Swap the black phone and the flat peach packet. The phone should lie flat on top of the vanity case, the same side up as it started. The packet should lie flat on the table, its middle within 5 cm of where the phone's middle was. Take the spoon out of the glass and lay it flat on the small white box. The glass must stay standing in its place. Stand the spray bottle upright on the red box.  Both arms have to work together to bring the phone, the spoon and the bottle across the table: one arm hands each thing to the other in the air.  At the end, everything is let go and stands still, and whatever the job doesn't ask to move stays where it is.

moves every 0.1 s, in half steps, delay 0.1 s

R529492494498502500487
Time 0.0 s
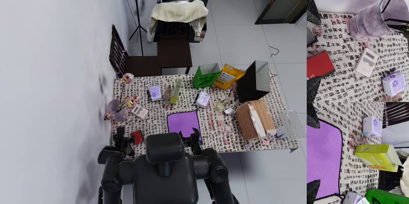C569 R556838325481554582597499523095e585753201 L442818309502583555600502494095e436765200

R561484490498504498487
R601478483497504496489e561456490
R618474478495504497495e571446491
R632470477493504493500
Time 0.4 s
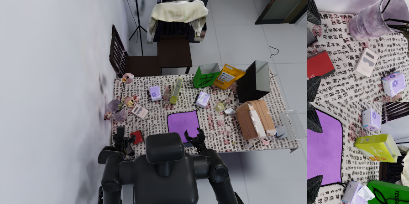C569 R573834322484556581598499520082e592747199 L442818309502583555600502494095e436765200

R632468477493506495500
R638468474495506495500
R638468474495506495500
R641470473493506495500
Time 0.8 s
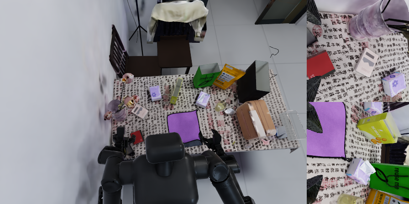C569 R599827318488559580599499516082e601737197 L442818309502583555600502494095e436765200

R640468476493506495500
R640468474491506496500
R638466474491504496500
R640462478489502494500
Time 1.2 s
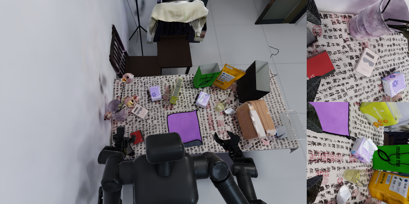C569 R626820313491563577599498513082e607729197 L442818309502583555600502494095e436765200

R640462478489502494500
R639458480489500496500
R638460478487500496500
R639456482489500496500
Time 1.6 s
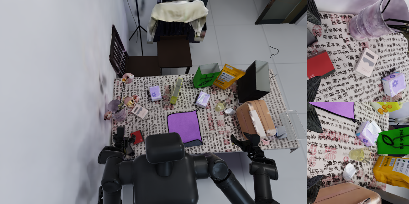C569 R653812309492569572599498513082e615722202 L442818309502583555600502494095e436765200

R637456482489500496500
R635460483489502496500
R627460484489502496500
R606466488491502498500
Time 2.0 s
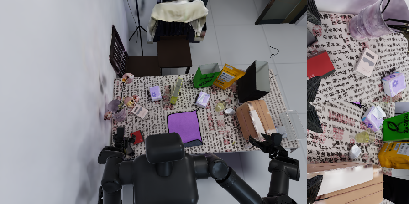C569 R678805304493575566599498513082e623718211 L442818309502583555600502494095e436765200

R588470493493500497500
R549482499
R519492505
hold
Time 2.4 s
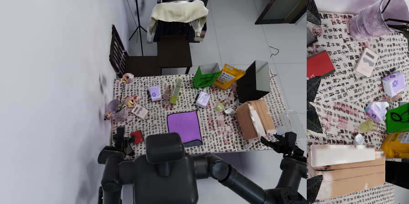C569 R689801303494577563599497513082e628717217 L442818309502583555600502494095e436765200

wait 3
R500512512
R499526525
R495536538498498500500
R494542544
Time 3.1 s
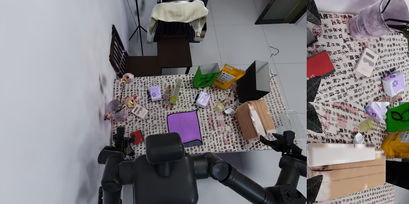C569 R689805307493578563599497514082e629719221 L442818309502583555600502494095e436765200

R496540542498496502500
R495536538
R499524529
R498514521
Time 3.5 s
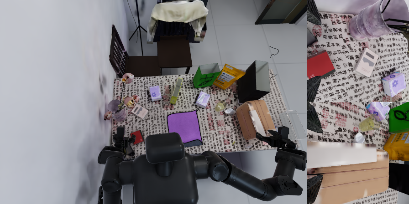C569 R688813314491578562599498516082e631722228 L442818309502583555600502494095e436765200

R500508510502502500460
R499504506502500500460
R498500502500500500460
R500500498500500500460
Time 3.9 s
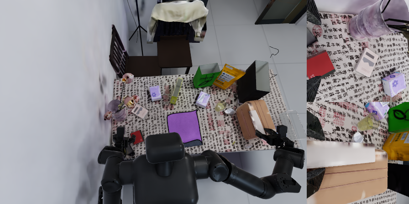C569 R688814315492578562599498515054e631723230 L442818309502583555600502494095e436765200

R500500498500500500460
R500500498500500500460
R502502498500502500460
hold
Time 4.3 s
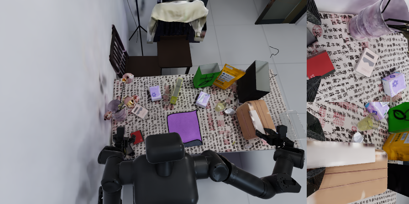C569 R688814316492578563599498516054e631723230 L442818309502583555600502494095e436764199

hold
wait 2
R498484500 L500524480500492502500
R498466500 L500546457500484502500
R480460502502496500490 L509580421496476501500
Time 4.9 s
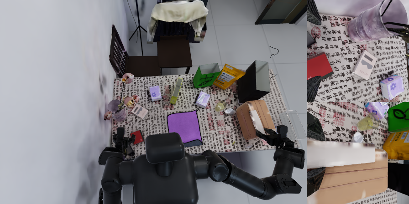C569 R688812315492578562599498515054e631723228 L441820308498582557600503498095e438762196

R461466499504492501490 L509594407496468503500
R426490498507488503490 L514606393491464498500e531432437
R400510499509486504490 L511606394489462494500e525452461
R375528497511482504490 L499598407488460492500
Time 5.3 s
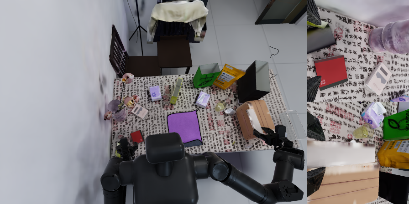C569 R675808316486575565598499522054e628721220 L441840290482583553597504526095e448749182

R365538497513480504490 L501590416488454488500
R359542496513480506490 L498572433488460490500e513502502
R361542498514480508490 L495556450490468492500e491508506
R360540500514480508490 L498528478495484495500
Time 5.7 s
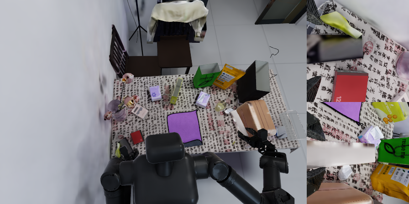C569 R648815315475568569593498535054e622725211 L441854276475588540585500552095e452747180

R360538502513480506490 L499510494
R358536504513480506490 Le462502501
R358538504514480508490 Le449502501
R356538505514480508490
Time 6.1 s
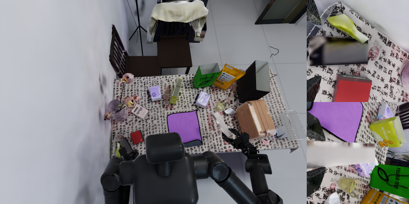C569 R624823315465562570588498547054e617730208 L440856275475589539584500554095e449748181

R358536504516480507490
R357534507516478507490 Le456500504
R361538506513480506490 Le438500508
R362536512508472500490
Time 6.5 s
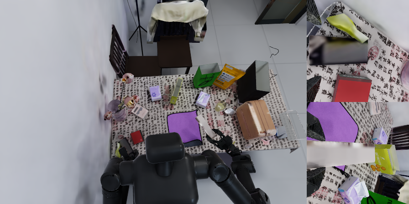C569 R592832315451553569579495561054e611740209 L440856275475588539584500554095e443748181

R362536514504466497490
R364534522500456492490 Le451500509
R360534524495446487490 Le441500511
R364528532495442485490
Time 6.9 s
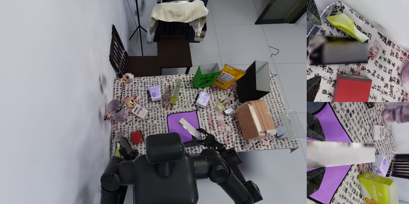C569 R568841315438557554562493579054e610748216 L441856275475589539584500554095e438748182

R364526536495442485490
R364528536495440483490
R363526538497440482490 Le459500512
R367524541497444482490 Le458500512
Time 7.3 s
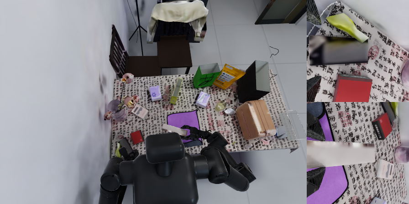C569 R541849317430569520523495597054e610757237 L441856275475589539584500554095e435748183

R369524541495446485490
R387516540498454488490
R407512536500464490490
R450506524501480496490
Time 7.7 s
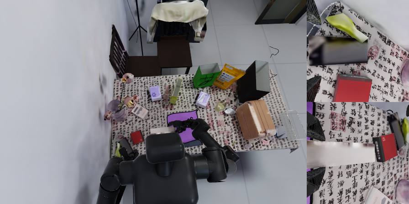C569 R517856322437577490484500599054e599767259 L441856275475589539584500554095e431748184

R480498514 Le483500505
R503500506 Le485500505
hold
hold
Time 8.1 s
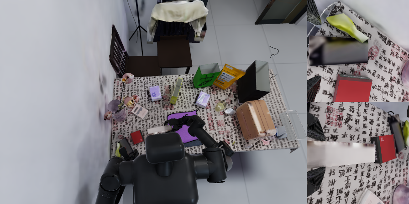C569 R514856324437577489482499598054e595768264 L440856275475589539584500554095e429748185

hold
hold
hold
hold
hold
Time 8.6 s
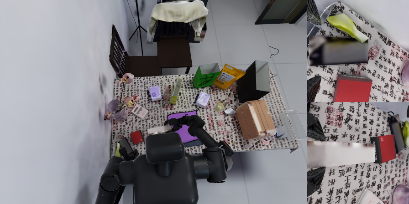C569 R514856324437577489481499598054e595768265 L440856275475589539584500554095e429749185

R498514498 L497514505
R494530499498502502490 L494526511
R489544498 L492540520
R488548500498500502490 L490550524
R490544500 L488550525
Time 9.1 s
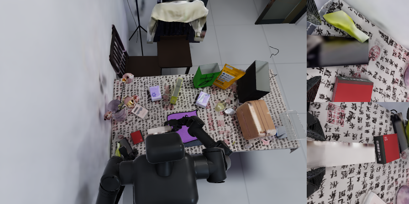C569 R514864323436576488481499598054e592769266 L439863278475589539584500553095e429753189

R492538501 L488548525
R494524501 L490538520e493524530
R494516501 L491530518e491520526
R496508503500500502520 L494522511
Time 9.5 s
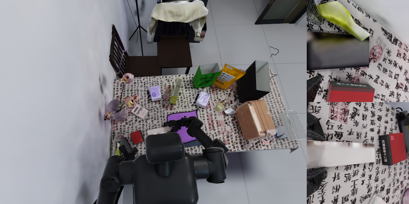C569 R513869324436576488481499598054e588770269 L436872281475589539584500554095e430758194

R498506500498500500520 L498514509
R498504500498502500518 L501506504500500500460
R494500501500502500508 L503502504500500500460
L502500502500500500460
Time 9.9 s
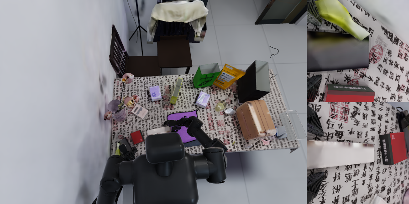C569 R513870324436576488482500598073e587770270 L436873283475589539584500554079e429759195

L502498500500500500460e490498502
L500498500502500500460e491500504
L500498500502500500460
hold
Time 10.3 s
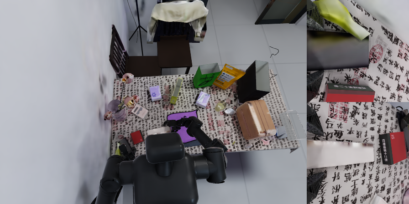C569 R513870324436576488482500598073e587770269 L436873282475589539584500554079e428759196

hold
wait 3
R509484502 L508494509500504500490
R517468503 L517490513500508500490
R528450507504496499500 L519474517500508500490
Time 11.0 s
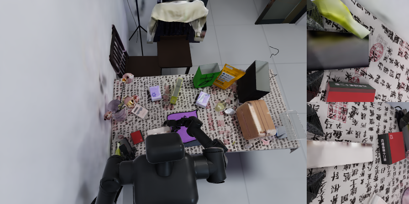C569 R513867324436576488482500598073e590770268 L438872283476589540586500552079e428759195

R534442510506494499500 L517462515500508500490
R532434520514488497521 L515448515502506502490
R529432525519480494521 L512438512505506503490
R523428534529470491517 L530442529513512506490
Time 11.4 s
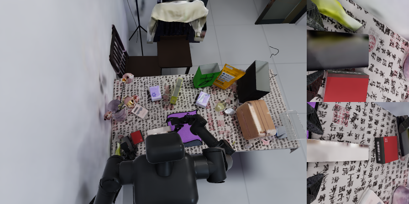C569 R518854327438578489473492596087e597766267 L441862286477588542588500548079e426758195

R519426545537464489507 L545448544522518508490
R512422551540464486500 L575460565530526511490
R512424551540464484500 L589468583539532515490
R505420550541466482500 L600476589541536515490
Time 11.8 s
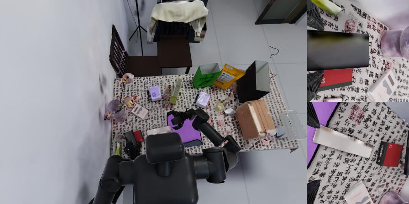C569 R521841335447584496452474584095e603761271 L451853298478576561594500534079e426758196

R508418553543468478500 L603478591544536516490
R503418548541470478500 L599478593542538517490e530546553
R501422549541474478500 L600482589538540517490
R500434541533478482500 L594478590536542518490
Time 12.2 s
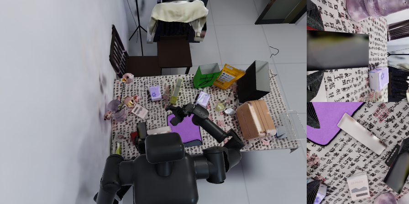C569 R522825345460591512431461561095e607757276 L471848316491551585600505508079e431766205

R500446531526482485500 L596478590532546518490
R503470518515490491500 L592478588528546521490
R501490504504496497500 L592476588526548521490
L589474585526546520490
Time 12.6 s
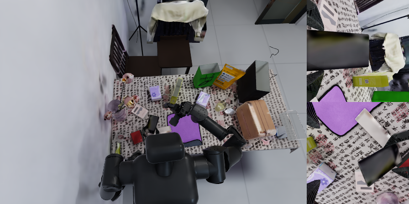C569 R522816351466591522422459548095e608754279 L494844334520530593594523473079e433774222

L583474584526544520490
L570480570521538516490
L556480561517530513490
L529490535510516508490
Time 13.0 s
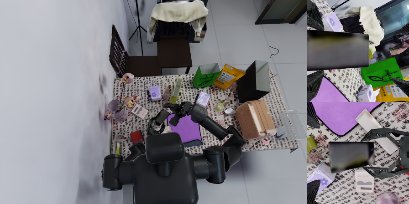C569 R522816351466591522422459547095e608754279 L507840346540521589581537454079e433777236

L509492517
hold
hold
hold
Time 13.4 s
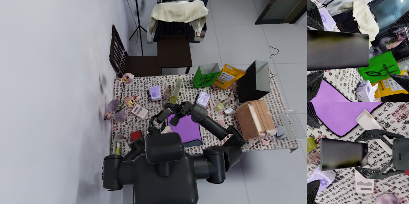C569 R522817351466592521422460547095e608755279 L510839350544519588578541452079e434777241

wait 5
R493516503
R487530507
R479542508502500502500
R476546511
R477546506
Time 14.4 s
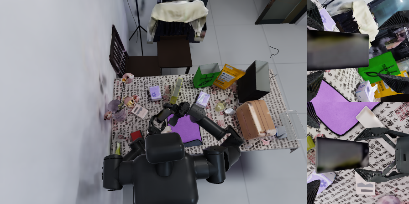C569 R520825353466591523422459547095e605757280 L510839350544519588578541452079e434777241

R479540506
R483526505
R489516504
R491506504500498502460
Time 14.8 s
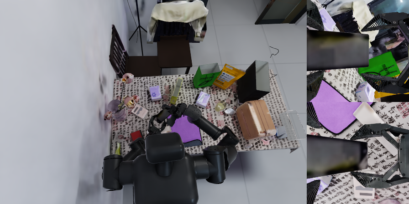C569 R517830353466591522422459547095e602759281 L510839350544519588578541452079e434777241

R494502503500498502460
R496500503500500502460
R498502500500500500460
R498502500500500500460
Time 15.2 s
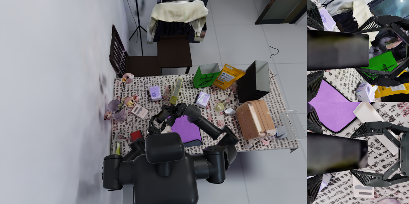C569 R517831354465591522422459547080e601759281 L510839349544520588578541452079e434777241

R498500500500500500460
hold
hold
L500498500500500498515
L500498500500500498515
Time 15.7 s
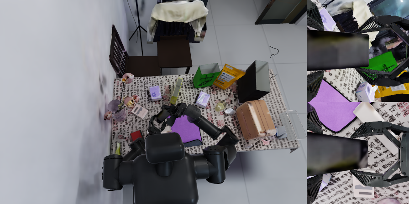C569 R517831354465591522422459546080e601759281 L510839349544520588578541452079e434777241

L500498500500500500514
L496510499498500502508
L498508498
L498506498
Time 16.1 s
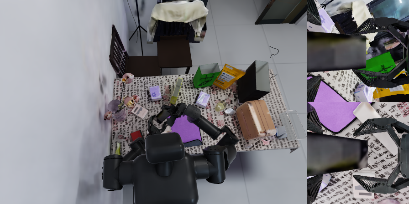C569 R517831354465591522422459547080e601759281 L510839350544519588578540452094e434777241

hold
hold
L497500493
L493500485
R504492497 L486498470
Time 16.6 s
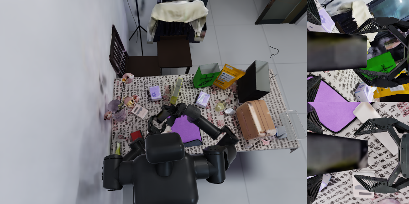C569 R517831354465591522422459546080e601759281 L510838349544519588578540452094e433777240

R507482497 L480496459496500503500
R528476495501510504490 L479506453490502510487
R544474496501518508490 L483512452485504515487
R572484493502528512490 L491524463474506523489
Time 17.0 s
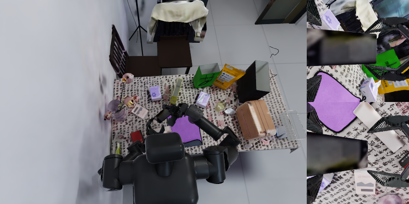C569 R520826353463590525426455551080e606757276 L505840340544528586574542448087e427775234

R588492493503538516490 L499536474467508531494
R606508492503548518490 L503530483466512533500
R610516489502552522490 L505532485462514534500
R614522487500552522490 L499520486461518530500
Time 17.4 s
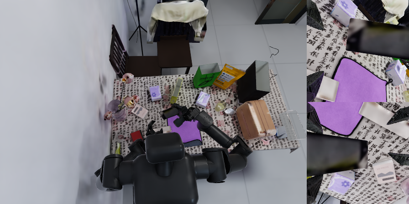C569 R538824355460582542455443568080e615753262 L504851334538561569559542430081e424774235

R614520489502554522490 L501510484462522524500
R612520489502554522490 L490502479461526520500
R609520485502552522490 L483500475458528516500
R610518489502554522490 L479496477460528514500
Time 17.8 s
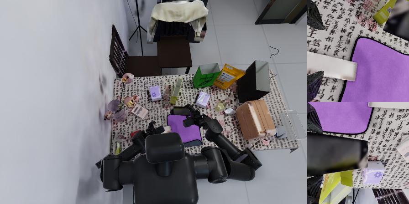C569 R561826356467573560494435576080e620750245 L503854326538585537539522410081e423773249

R608518490502554524490 L479496477464528513500
R608516492502554524490 L481498483470524512500
R613516493502554524490 L481500487476520511500
R614506489505552526490 L489498498487510507500
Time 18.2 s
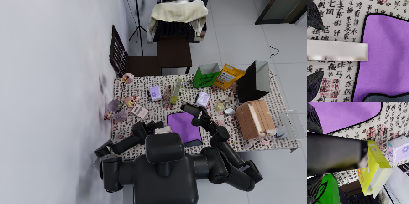C569 R582828356480566572535436568080e616750232 L499854320535593508521501402081e420770263

R617498484505550526490 L495500505
R622486477502548524490
R625476470502544524490
R630468465502542524490
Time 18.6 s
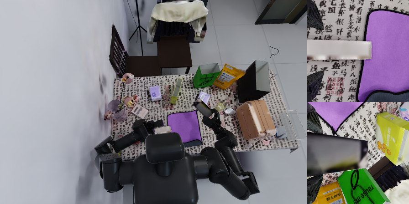C569 R606825352494562578567444549080e610752221 L498854321534594507520500402081e420768267

R631466463502542524490
R633466463504542524490
R633464463505542526490
R633464463502542524490
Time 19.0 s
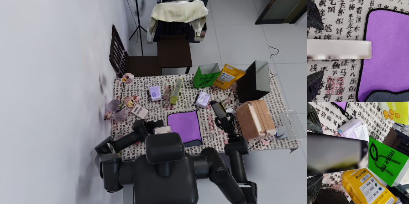C569 R632818345506560580587459525080e606751215 L499854321534594507520500402081e420768267

R632462467504542524490
R631460469506542523490
R633458469504542524490
R631456471504540524490
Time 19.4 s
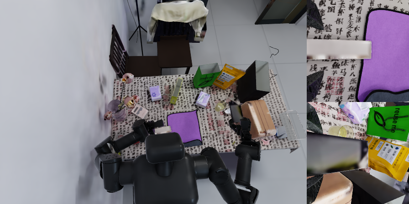C569 R658812336518562576597476496080e605753215 L499854321534594507520500402081e420768267

R632452475506540523490
R626454476506540523490
R622454479508538521490
R603458485507530517490
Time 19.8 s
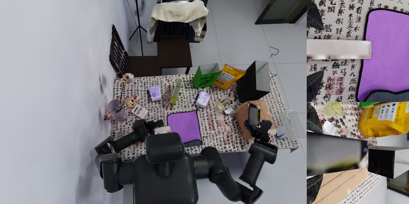C569 R682806329529564571595493468080e608753221 L499854321534594507520500402081e420768267

R585462488505526513490
R547476499503514507490
R518484507
R501494508
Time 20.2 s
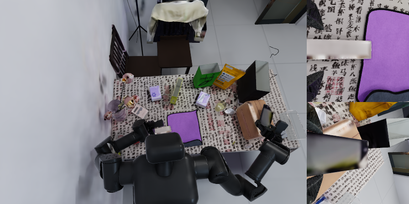C569 R693802327533565568590500457080e612753227 L499854321534594507520500402081e420768267

R501494506
R501494506
R501494506
R501494504
R500496502
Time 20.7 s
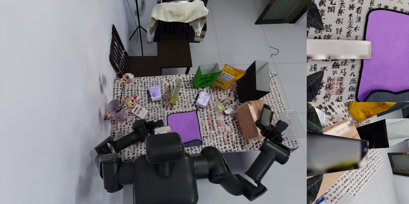C569 R693801328532565569590500457080e612753227 L499854321534594507520500402081e421768267

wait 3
R503514504 L509516502
R503528506500500498490 L515532505
R501548504 L522548506
R501554506496498499490 L523556506
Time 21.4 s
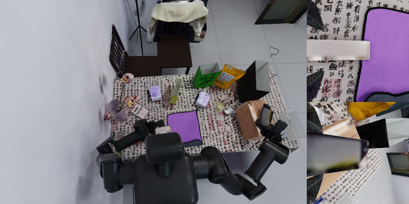C569 R694804329533564570591499458080e612753228 L502859322534594507520500402081e424770267

R500554502 L523554502
R498544502 L518548501
R498530502 L510536500
R498522500 L506524497
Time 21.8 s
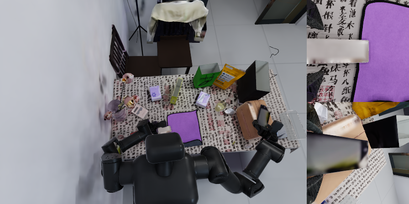C569 R694812330533565569591498458080e612754230 L506868323534594507520500402081e430771268

R498512498498500500515 L502512500502500500460
R498508498498500500515 L502506498502500500460
R498506498498500500514 L498504498500500500460
R497508496498500500508 L496504499500500500460
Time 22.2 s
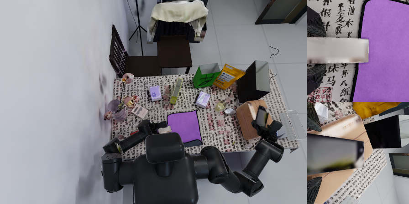C569 R694813330533565569591498459092e612755230 L507870323535594507520500402054e431772268

R497508496 L496502499500500500460
R497508496 L496502499500498500460
R499508496 L496502499500498500460
R499506496 L498502498
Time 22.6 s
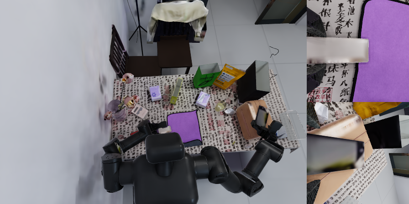C569 R694814330533565569591498459095e612755230 L507870323535593507520500402054e431772268

R499504496
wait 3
R496486489 L498486498
R490470479 L498470498
R482454481502502500500 L502448502
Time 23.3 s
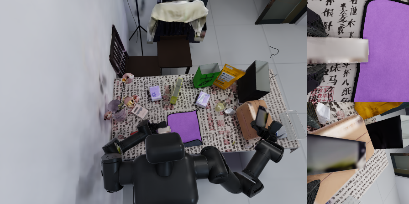C569 R693813329532566568591498459095e611754229 L505869322534594507521500402054e430772267

R473452485504502501500 L507436505502500498490
R451464511509502502460 L496438503506490497490
R437480530511506502460 L485444497509480494490
R414500561515506505460 L468462480511466492490
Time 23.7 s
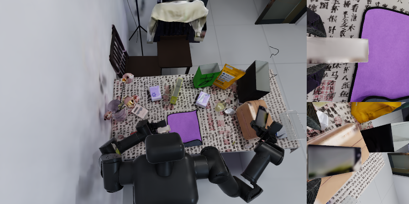C569 R685805329534563569590500456074e606757225 L503857322534593512528502404054e425771261

R401514582518506507460 L456474470510456488490
R402528586514504512467 L447484457510450486490
R410534582512504512477 L440488454512448488490
R424542573508504513489 L439490448510446488490
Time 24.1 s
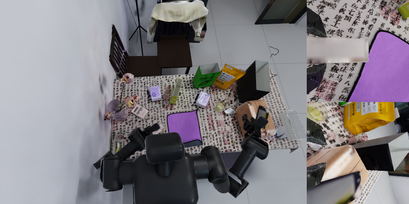C569 R667810343534559573587509452029e596766231 L491853316533588533559508420054e422772237

R429550568507502515500 L436492451510446488490
R439554562505502515500e485516537 L432494450506444489490
R438558561503502516500e488512535 L421500446499444492490
R441558556503502514500 L408504444493444493490
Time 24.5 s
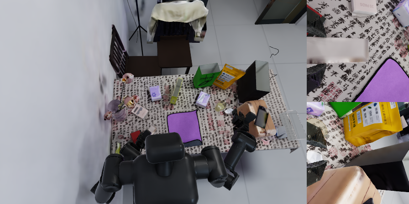C569 R656820354530560574585518451027e591770237 L479852308524585547583507445054e426768212

R446550557503502514500 L400506446489446496490
R452544548502502512500 L390508445484444499490
R461532542504502509500e501502524 L390506447483444497490
R478518523e511496506 L393504453486446499490
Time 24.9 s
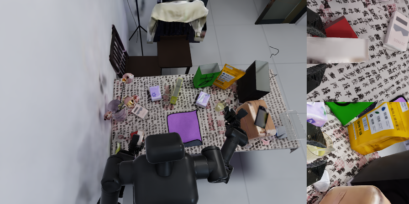C569 R644831365526561575582527449027e588772244 L456854295507589544599500485054e437762196

R495506505 L393506453484448501490e538492485
R506498499 L414504463487458498490e520498496
L420502476492466501490
L457500490496480501490
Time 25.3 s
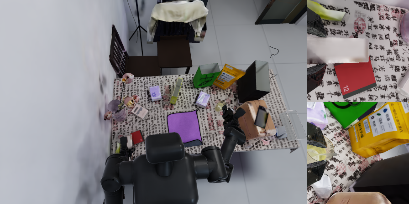C569 R644832366525561575582527450027e589772245 L438856286495594535599500515054e444760193

Re513494495 L486496503500494500490e500502502
Re513494495 L500496508e492500501
L497496507
L499496506
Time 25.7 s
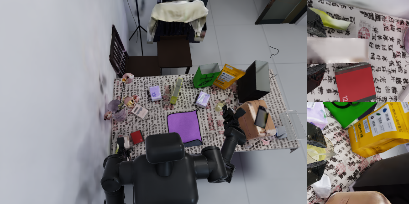C569 R644832366525561575582527450027e590771244 L437856285494594534599500517054e445761193

L499498506
L499498506
L499498504
hold
hold
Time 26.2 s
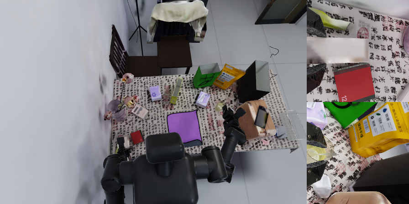C569 R644832366525561575582528450027e591771245 L437855286494594534598500517054e446761193

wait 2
R505510513 L500512502
R509518525 L501524504
R511522539 L502540502
R513524548 L502546502498500498490e460508516
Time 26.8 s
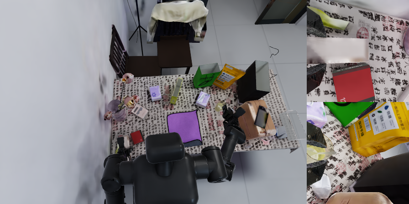C569 R646836369526561575582527449027e592771249 L437859287494593535598500518054e444762194

R513524548e520490553 L502546500e452508517
R513522546e520488551 L494544499
R511518537 L502536500
R508514531 L504526499
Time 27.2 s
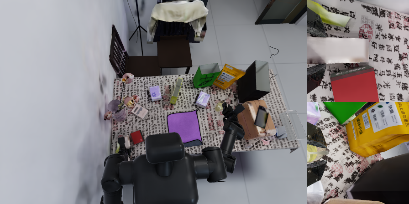C569 R648841377526562575582527449027e594769257 L437868287494594534598499518054e438763197

R504508524 L502516500e465500509
R503504518 L500512498e459498508
R500500510500498500473 L495508497498504500520
R499496506500498500473 L502504498498502498520
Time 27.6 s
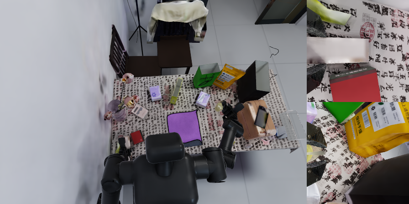C569 R649843379525561575582527450018e595769262 L437870287494594534598499518055e435763198

R501496504500500500482 L502502498498502500518
R499498504 L502502498500500500509e488498500
R499498504 Le488496500
L499502494
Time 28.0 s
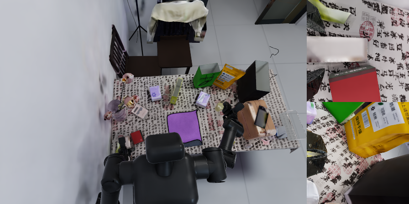C569 R649843380525562575582527450002e595768262 L437870288495594534598499518073e433763198

L501502494
hold
hold
hold
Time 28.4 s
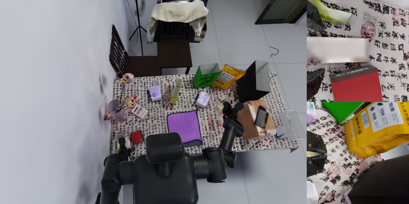C569 R649842380525561575582527450002e595768262 L437870287495594534598499518073e433763198

hold
hold
hold
R500480500 L499482496
R500460500 L501466494
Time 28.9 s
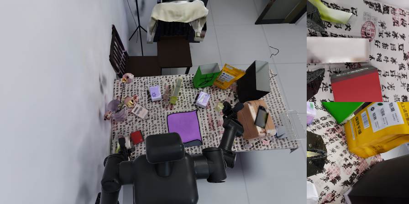C569 R649842380525562574582527450002e595768262 L437869286495594533598499518073e432762197

R504434501 L503448495502502502500
R506422497 L509440496504504501500e481474475
R508410500 L530444511513508504460e475470476
R506408501 L546450526522514506460
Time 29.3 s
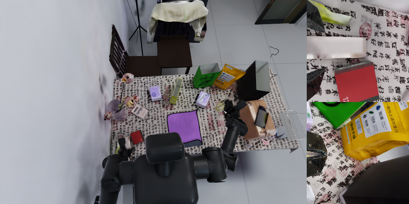C569 R648830380525562574582528450002e596768259 L439860287494593536599500516070e431759194

R500412500 L581462542532522506467
R493416497502498498498 L594470558538526509485
R466434490498494502498 L613476558540530507500
R442450484495492505498 L614476564540532509500
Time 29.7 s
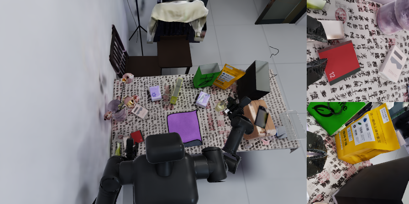C569 R645813379523563574583528451002e597768256 L455851299496578563600506499035e428756193

R408472477491488508498 L613470560542534508500
R385488471490484510498 L611460560542534508500
R372498467490482512498 L610456553542536508500
R370500468490482512498 L610448555542536508500
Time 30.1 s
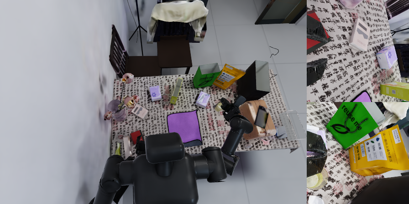C569 R623810373511570571585530457002e593770255 L477842312509555583596516479034e427761199

R368502468488482512498e475510486 L603452550540536509500
R368498470488484514498e482508489 L597450551540534507500
R369506466488482512498 L579460542532528506500
R365510466488482512498 L566466534527522505500
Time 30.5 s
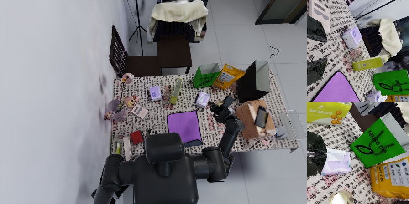C569 R596811366496577564587534465002e587773254 L496833321527532591588530463034e427767207

R362516471487484515498 L537480522515512503500
R361518477487486517498e479506498 L510494510
R361526477485486517498e498502490 L503498504
R367546466480486514498 L503496504
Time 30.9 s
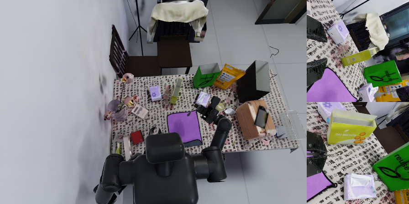C569 R569814361481581555586540470002e579775254 L501830323531527591586533461034e427769211

R368544470481488516498 L502498502
R361538473481488518498e487502507
R361536475483488517498e501500508
R368544468480484514498
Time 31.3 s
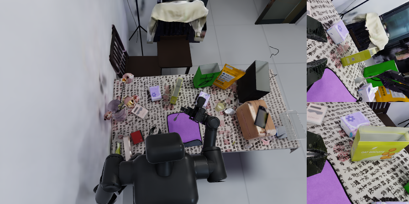C569 R542822356468585542584546471002e575776256 L501830323532527591585534461034e428769211

R372542469480486514498
R372532477483488516498e484500525
R393526482486490513498e502498522
R419524481489490508498
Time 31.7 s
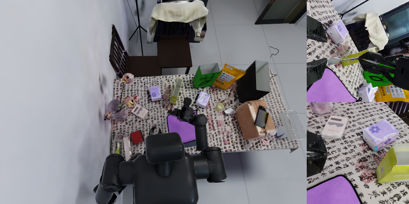C569 R517830350456585528581551471002e571776259 L501830323532527591586534461034e428769211

R457512490495496505498
R483502497e507498503
Re513498502
hold
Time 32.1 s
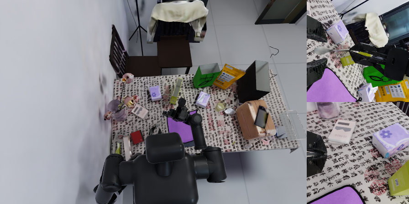C569 R512832349454585525581552471003e571776261 L501830323532527591585534461034e428769211

hold
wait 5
L505504515
L512510530500500498500
L514512544
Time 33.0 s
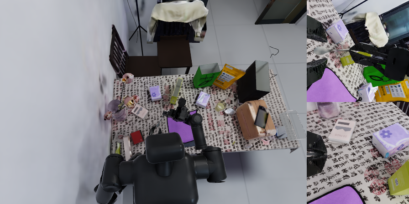C569 R512832349454585525581552472003e572776261 L502831326532527591586533460034e429770213

L516514550
L515512548
L514512542500498498500
L509510529
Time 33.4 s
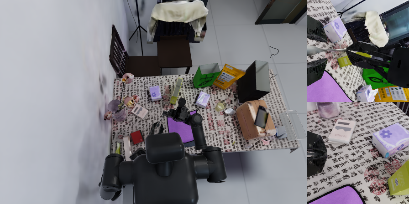C569 R512832349454585525581552472003e572776261 L506834335532527591586532461034e433774219

L506506519e497506527
L502504510500500500465e488504521
L499502506500502502465
L496502501500500500474
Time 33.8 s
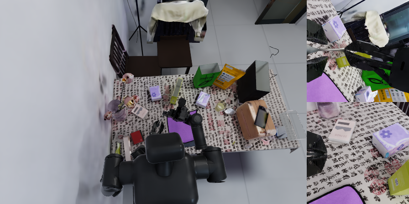C569 R512832349454585525581552472003e572776261 L507834337532526591586532460006e434775223

L496502501500500500493
hold
hold
hold
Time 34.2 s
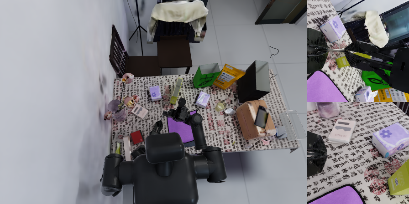C569 R512832349454585525581552472002e572776261 L507834338532526591586532460003e434775224

hold
R500500500500500500524
R500500500500500500524
R500500500500500500519
R500500500500500500508
hold
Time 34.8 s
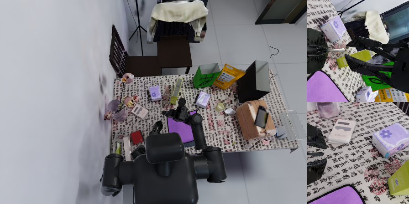C569 R512832349454585525581552472024e572776261 L506835337532526591586532460003e433775224

hold
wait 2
R504492499
R509486496
R525472491e544492494 L499498492
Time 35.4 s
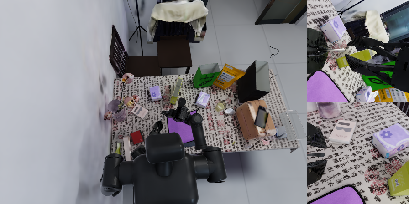C569 R512830349453585525580552472025e574775260 L506835337532526591586532460003e433775223

R536462485500502498500e561490490 L495496487
R567470475502502489524 L481496485497494496497
R583476466501504486524 L469498488495490493497
R612494458503510481519e579476444 L449508508490480488497e488494492
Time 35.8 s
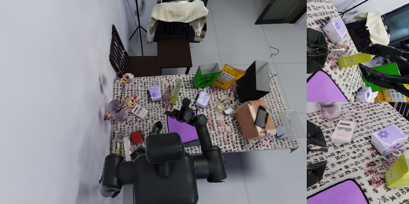C569 R523822344458587526582549471042e585773255 L503834335530527591588529463003e433774222

R626506456504512477507e587468433 L430516527485474485497e496498499
R641520447503510473500 L417522554482466479497
R639520447503512473500 L406530573479460473497
R640522445501514473500 L405534581476458472497
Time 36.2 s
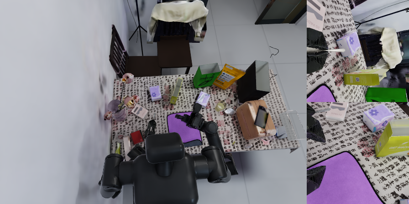C569 R549824336475591533586537466049e597767242 L488840344513538592598510482003e434775223

R638520445501512475500 L400530584478458472497
R641520447503512475500e542448423 L408526583480460471497e509512557
R638518445503512473500 L409528578481462473497e498510565
R638518441501514473500 L426518569486470478497
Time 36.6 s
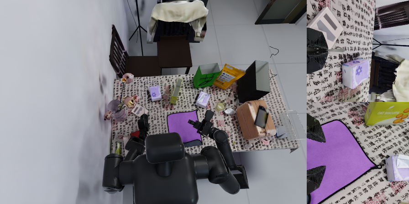C569 R576827327494593537588523459049e604759227 L469848359497552585599487511003e438777231

R636518444501514475500 L437512557490474481497
R636518442504516477500 L467506531494486491497
R635518440504518479500 L486500513e475498521
R632520434506520480500 Le468496516
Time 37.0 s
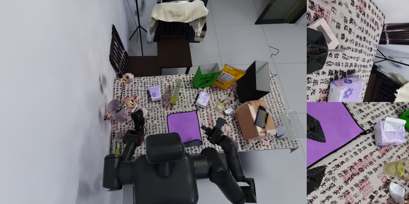C569 R603830317512590541587510451049e605750213 L461850366492557582595480524003e439778238

R632522434509522482500
R631526428507524482500
R631524428507524482500
R629524431509524484500 Le478496510
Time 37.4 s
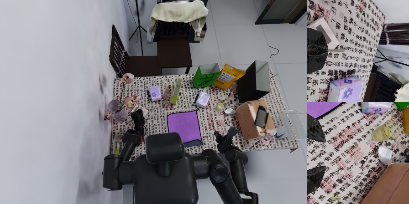C569 R629833306530584545579504439049e600744202 L461850366492556582595481523003e435777240

R629524429509524484500 Le474496511
R629524431509524484500
R629524431509524484500e492496491
R626522435509524484500e498502500
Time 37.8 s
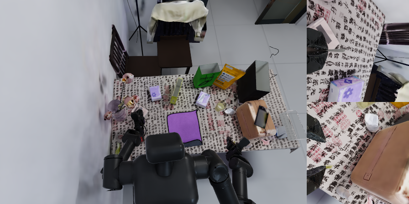C569 R655837294546576546569502427049e596743198 L461850366492556582596481522003e433777241

R618522437507522484500
R599518451508518486500 Le479496510
R582514460508516488500 Le479496510
R545508479505510495500e508506509
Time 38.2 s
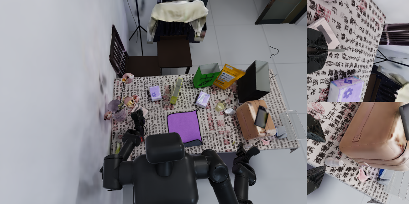C569 R675841284559568543559500420049e596745199 L461850366492556582596481522003e432777242

R515502493e511496504
hold
hold
hold
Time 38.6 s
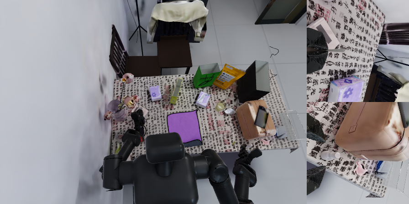C569 R677841283560568543558500418049e596745200 L461850366492557582595481522003e431777242

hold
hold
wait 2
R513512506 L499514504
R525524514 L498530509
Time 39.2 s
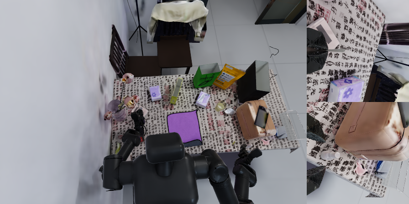C569 R678842283560568542558500418049e597746201 L461850366492557582595481523003e431777243

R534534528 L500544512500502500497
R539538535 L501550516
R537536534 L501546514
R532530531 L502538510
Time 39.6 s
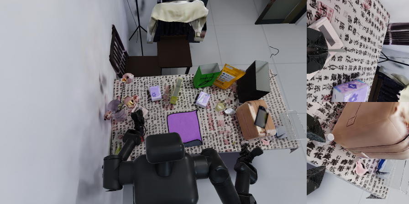C569 R685850287560568542558500418049e601751208 L460860369492556582596481522003e435777247

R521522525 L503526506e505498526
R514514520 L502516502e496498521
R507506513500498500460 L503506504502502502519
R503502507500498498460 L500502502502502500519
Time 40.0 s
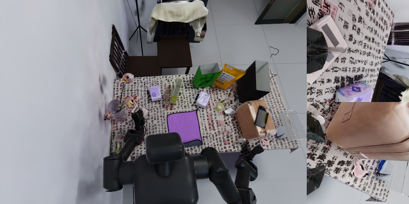C569 R689853290560568542558500418040e602754214 L460864370492556583596481522005e437777251

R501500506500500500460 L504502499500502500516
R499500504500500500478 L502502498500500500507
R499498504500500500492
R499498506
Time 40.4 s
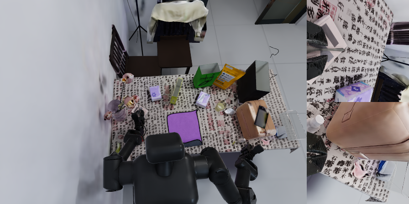C569 R689853290560568542558499418000e603754215 L460864370493556583596480522021e437777252

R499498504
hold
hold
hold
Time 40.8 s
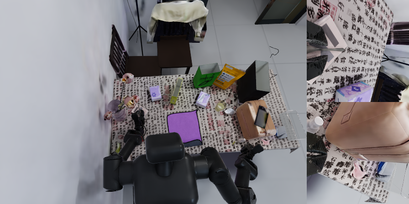C569 R689853290560568542558499418000e603753214 L460864370493556583596480522021e437777251

hold
R489488494 L500488490
R476476490 L503474481
R455468488498498502540 L501464473
R443464490499494504540 L504460469
R435464502497490505540 L504462469
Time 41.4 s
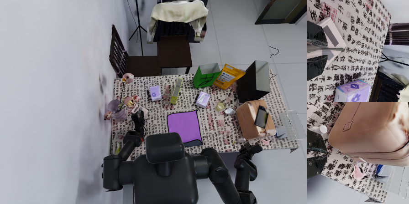C569 R682847290559568543559500419016e601751209 L460859366492556583596480522021e433777246

R434468508493490505524 L505466473
R440474517495488507513 L503482483
R453478519497488505505 L501494494
R475488509496494503500 Le489496506
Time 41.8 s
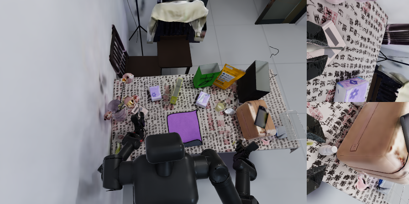C569 R669841293553572545566499424049e601745203 L461853361493556583596480522021e428776241

R493496503 Le489498506
L501498504
hold
hold
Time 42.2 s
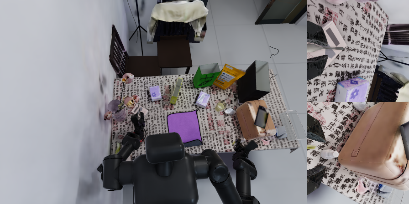C569 R668840294552572545566499425049e601744202 L461854361493556583596480522021e428776242

hold
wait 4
R508512509
R517526515
R524536528
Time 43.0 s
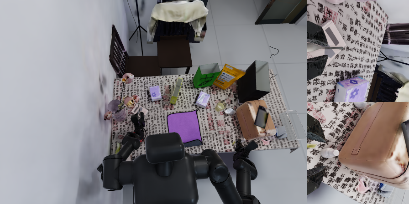C569 R670843294552573545566499425049e602745205 L461853361493556583596480521021e428776242

R529542535
R527538536
R522534532
R517524525
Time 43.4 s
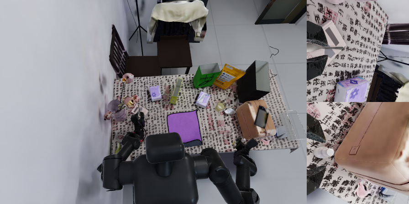C569 R675850299552573545566499425049e604750211 L461853361493556583596480522021e428776242

R510516519
R505506513502500500460
R501502508502500500460
R501500506500500500460
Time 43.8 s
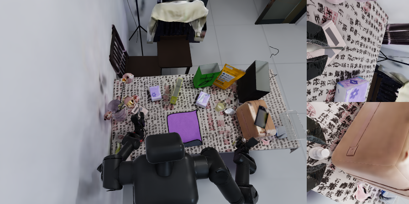C569 R677853301552573545566500425021e605752215 L461853361493556583596480522021e428776242

R499500504500500500478
R499500504500500500483
R496500503500500500483
R496500503500500500483
R496500503
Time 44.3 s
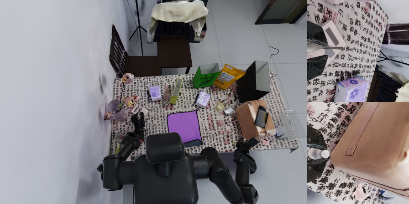C569 R677853301552573545566499425017e605752216 L461853361493556583596480522021e427776242

hold
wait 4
R500484500 L508482478511508504536
R498468500 L518464456524514508536
R486454503504492497490 L534456422532522510528
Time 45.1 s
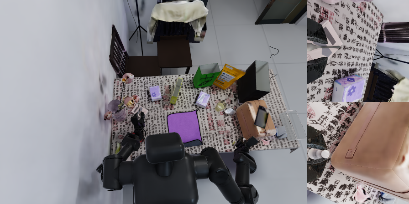C569 R676851302552573545566500425017e605752214 L462850360494550587597481517037e426775239

R470450504505486495490 L543448406537526511511
R438456506507476493490 L546454408537528522500
R410460511508466490490 L549460415534528528500
R384474512510458490490 L552470433529524537500
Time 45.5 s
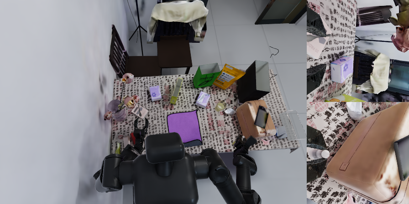C569 R664840306546567558578500437017e604746206 L471836343509520598600495492056e423773229

R372480514510456490490 L553476447527520544500e509500484
R366484513510454490490 L557476457525518544500e510500488
R365480517512452490490 L552480462523516545500
R367480517512454490490 L545482469520516539500
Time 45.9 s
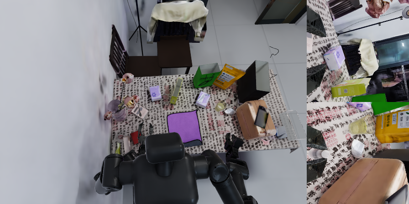C569 R638835312529557577594497467017e600741199 L482831333518506598593531481056e424773226

R367480519513454492490 L536484475516512530500
R367480519513454492490 L520490486509506515500
R370480521512454490490 L509498494
R368478523512452490490
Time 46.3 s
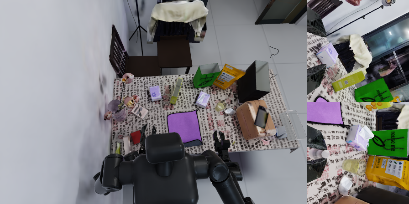C569 R610830316505547588600491500017e600740198 L487829330523501597587544479056e423772226

R368476525514452489490
R369476527514452489490
R369480527512452488490
R369482527514450487490
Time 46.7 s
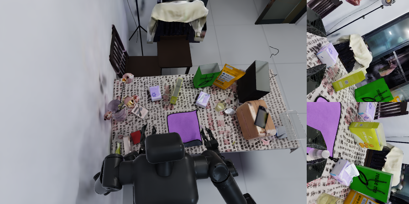C569 R587826321481541589594482528017e603741201 L487829330523501597587545479056e423772226

R365480530514448487490
R369488527512448486490
R365488528512448486490
R367488529513448485490e514540563
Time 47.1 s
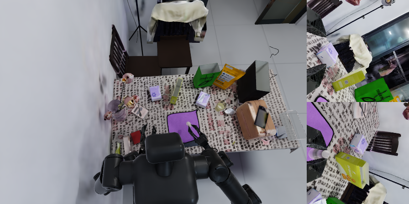C569 R556824325450538578572468562017e608747212 L487829330523501597587545479056e423772226

R365486530514446487490
R367486531514448487490
R370488533513448485490
R370488533513448485490
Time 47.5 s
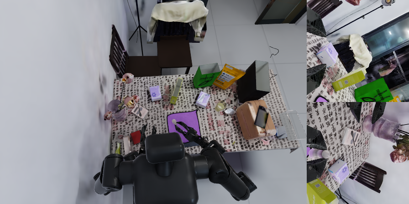C569 R528823329427538557540457581017e608755227 L487829330523501597587545479056e423772226

R370484535515450485490
R374484534513452485490
R376484534514452487490
R396486532513460492490
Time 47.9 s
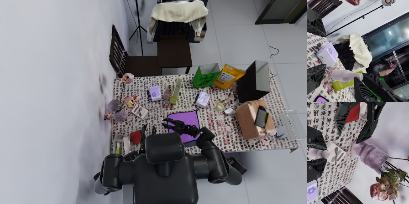C569 R505822332416543534508449586017e604763243 L487829330523501597587545479056e423772226

R416484528511468494490
R455492519505484495490
R484492511
hold
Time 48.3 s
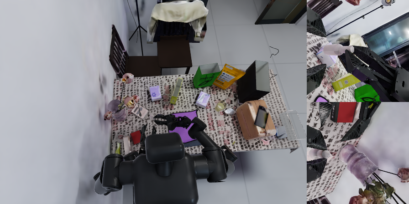C569 R492820337414546521491444583017e598768257 L487829330523501597587545479056e423772226

hold
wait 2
L503500518
L507502535
L508500551500500498500
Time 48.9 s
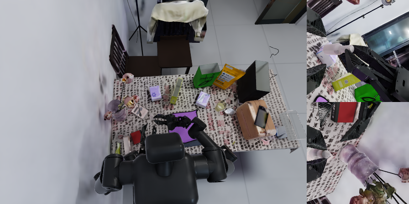C569 R492820337414546521491444583017e598768257 L488829333523501597587544478056e424773228

L507500560
L505498558
L506498552498500500500
L503500536
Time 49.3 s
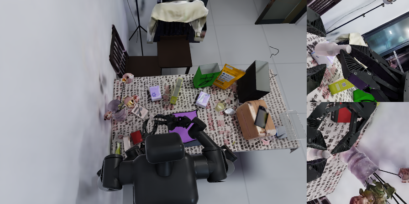C569 R492820337414546521491444583017e598768257 L490830343524503597587544477056e427775233

L501496524
L501500514500500500460
L498500509500500500460
L497500505500500500460
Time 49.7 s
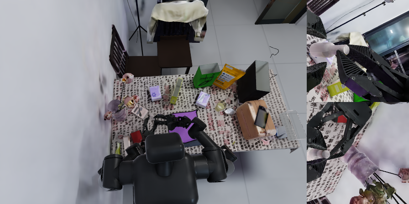C569 R492820337414546521491444583017e598768257 L491829345524503597587544477040e428775235

L499500504500500500469
L498500502500500500470
L498500502500500500470
L498500502500500500470
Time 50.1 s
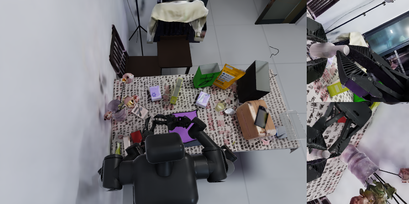C569 R492820337414546521491444583017e598768257 L491829346524503597587543477030e428775235

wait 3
R500500500500500502533
R500500500500500502533
R500502502500500500529
R502502502500500500512
hold
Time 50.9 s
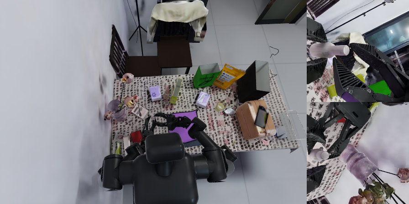C569 R491820336413545521491444582047e598768257 L490829346524503597587543477030e428775235

hold
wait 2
R508496500
R516492499
R536484495 L498500488
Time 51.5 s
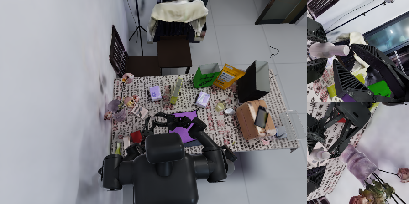C569 R493819337413545521491444582049e599767257 L490829346524503597587543477030e428775234

R551478490 L494500479
R567474489 L485504464491492498490
R577470487 L479504455485486497490
R579470487 L473508452472478493490
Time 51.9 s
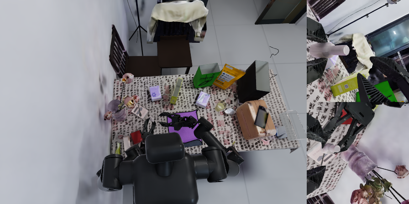C569 R504813335413544521492444582049e607762254 L488830340519508598588542479030e426774229

R579472485 L463514454464472491490
R564478486 L461512453463468487490
R553482488 L454518452463466485490
R529490492 L442520442472464479490
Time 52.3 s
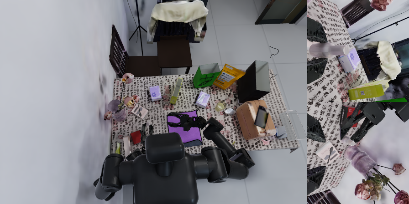C569 R517808333413544521491444582049e615755251 L479835330499534594595531490030e426770216

R511498496 L432522431483464473490
L424534419492466471490
L419536414498466470490
L426538418497472474490
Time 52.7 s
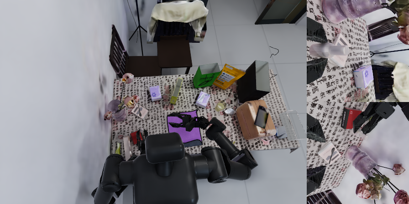C569 R518808333413545521491444583049e617753250 L466839318486541590599511510030e427766206

L438530432498478480490e513478459
L467516464500488490490e514488475
L487508486
hold
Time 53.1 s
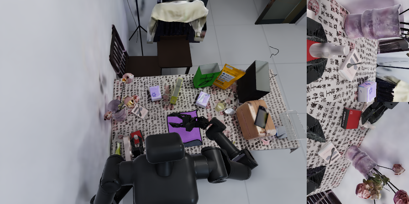C569 R518807333413545521491444582049e617753250 L457844307480544587597500523030e428762199

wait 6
L499514504
L498528509
L496542511
L496546513
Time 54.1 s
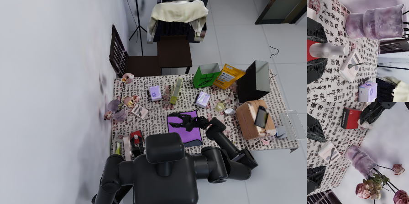C569 R518807332413545521491444582049e617753250 L456848309480544588597499523030e430764202

L498544511
L498536509500500502490
L499524504
L502516500
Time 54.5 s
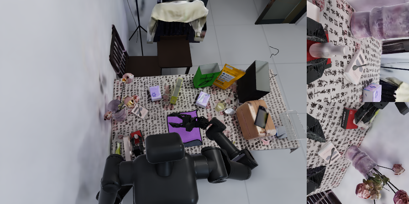C569 R518807332413545521491444582049e617753250 L455855311479544587597500524030e433768206

L502508500500500502524e492506514
L502504500500500502524e487504515
L502502500500502500522
L502504498500502500510
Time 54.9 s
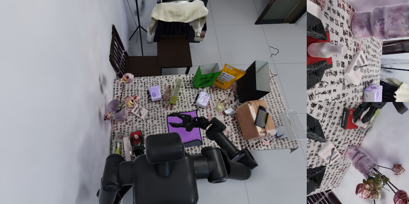C569 R518807332413545521491444582049e617753250 L456856311478543588597500524050e433769208

hold
hold
hold
hold
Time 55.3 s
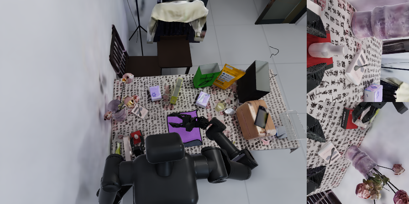C569 R518807332413545521491444582049e617753250 L456856310479543588597500523052e433768207

L504486487
L507472472
L510458455
L512450445
L513444441
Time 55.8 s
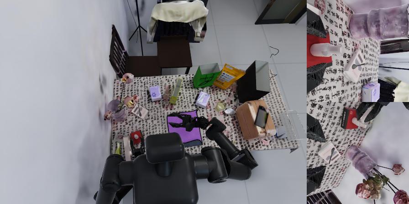C569 R518807332413545521491444582049e617753250 L457848304479542588597501523052e429764202

L515446440
L513454449
L510464457
L506482477
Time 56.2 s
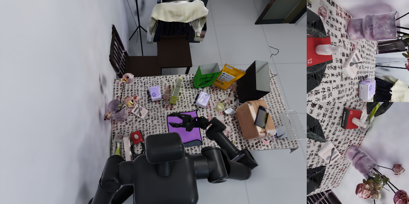C569 R518807332413545521491444582049e617753250 L460838294479543588597500523052e426758195

L502496489
hold
hold
hold
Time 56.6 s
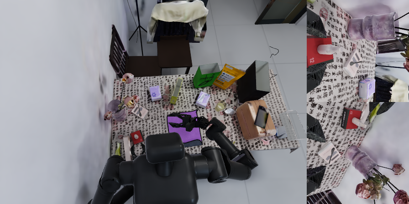C569 R518807332413545521491444582049e617753250 L460838293479543588597500523052e425756194

hold
hold
hold
hold
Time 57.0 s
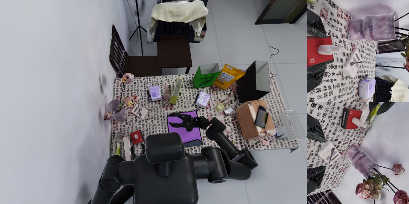C569 R518807332413545521491444582049e617753250 L460838293479543588597500523052e425756194

hold
hold
hold
hold
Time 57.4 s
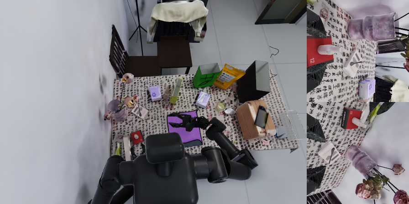C569 R518807332413545521491444582049e617753250 L460838293479543588597500523052e425756194

hold
hold
hold
hold
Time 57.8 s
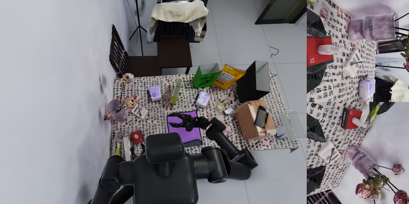C569 R518807332413545521491444582049e617753250 L460838293479543588597500523052e425756194

done
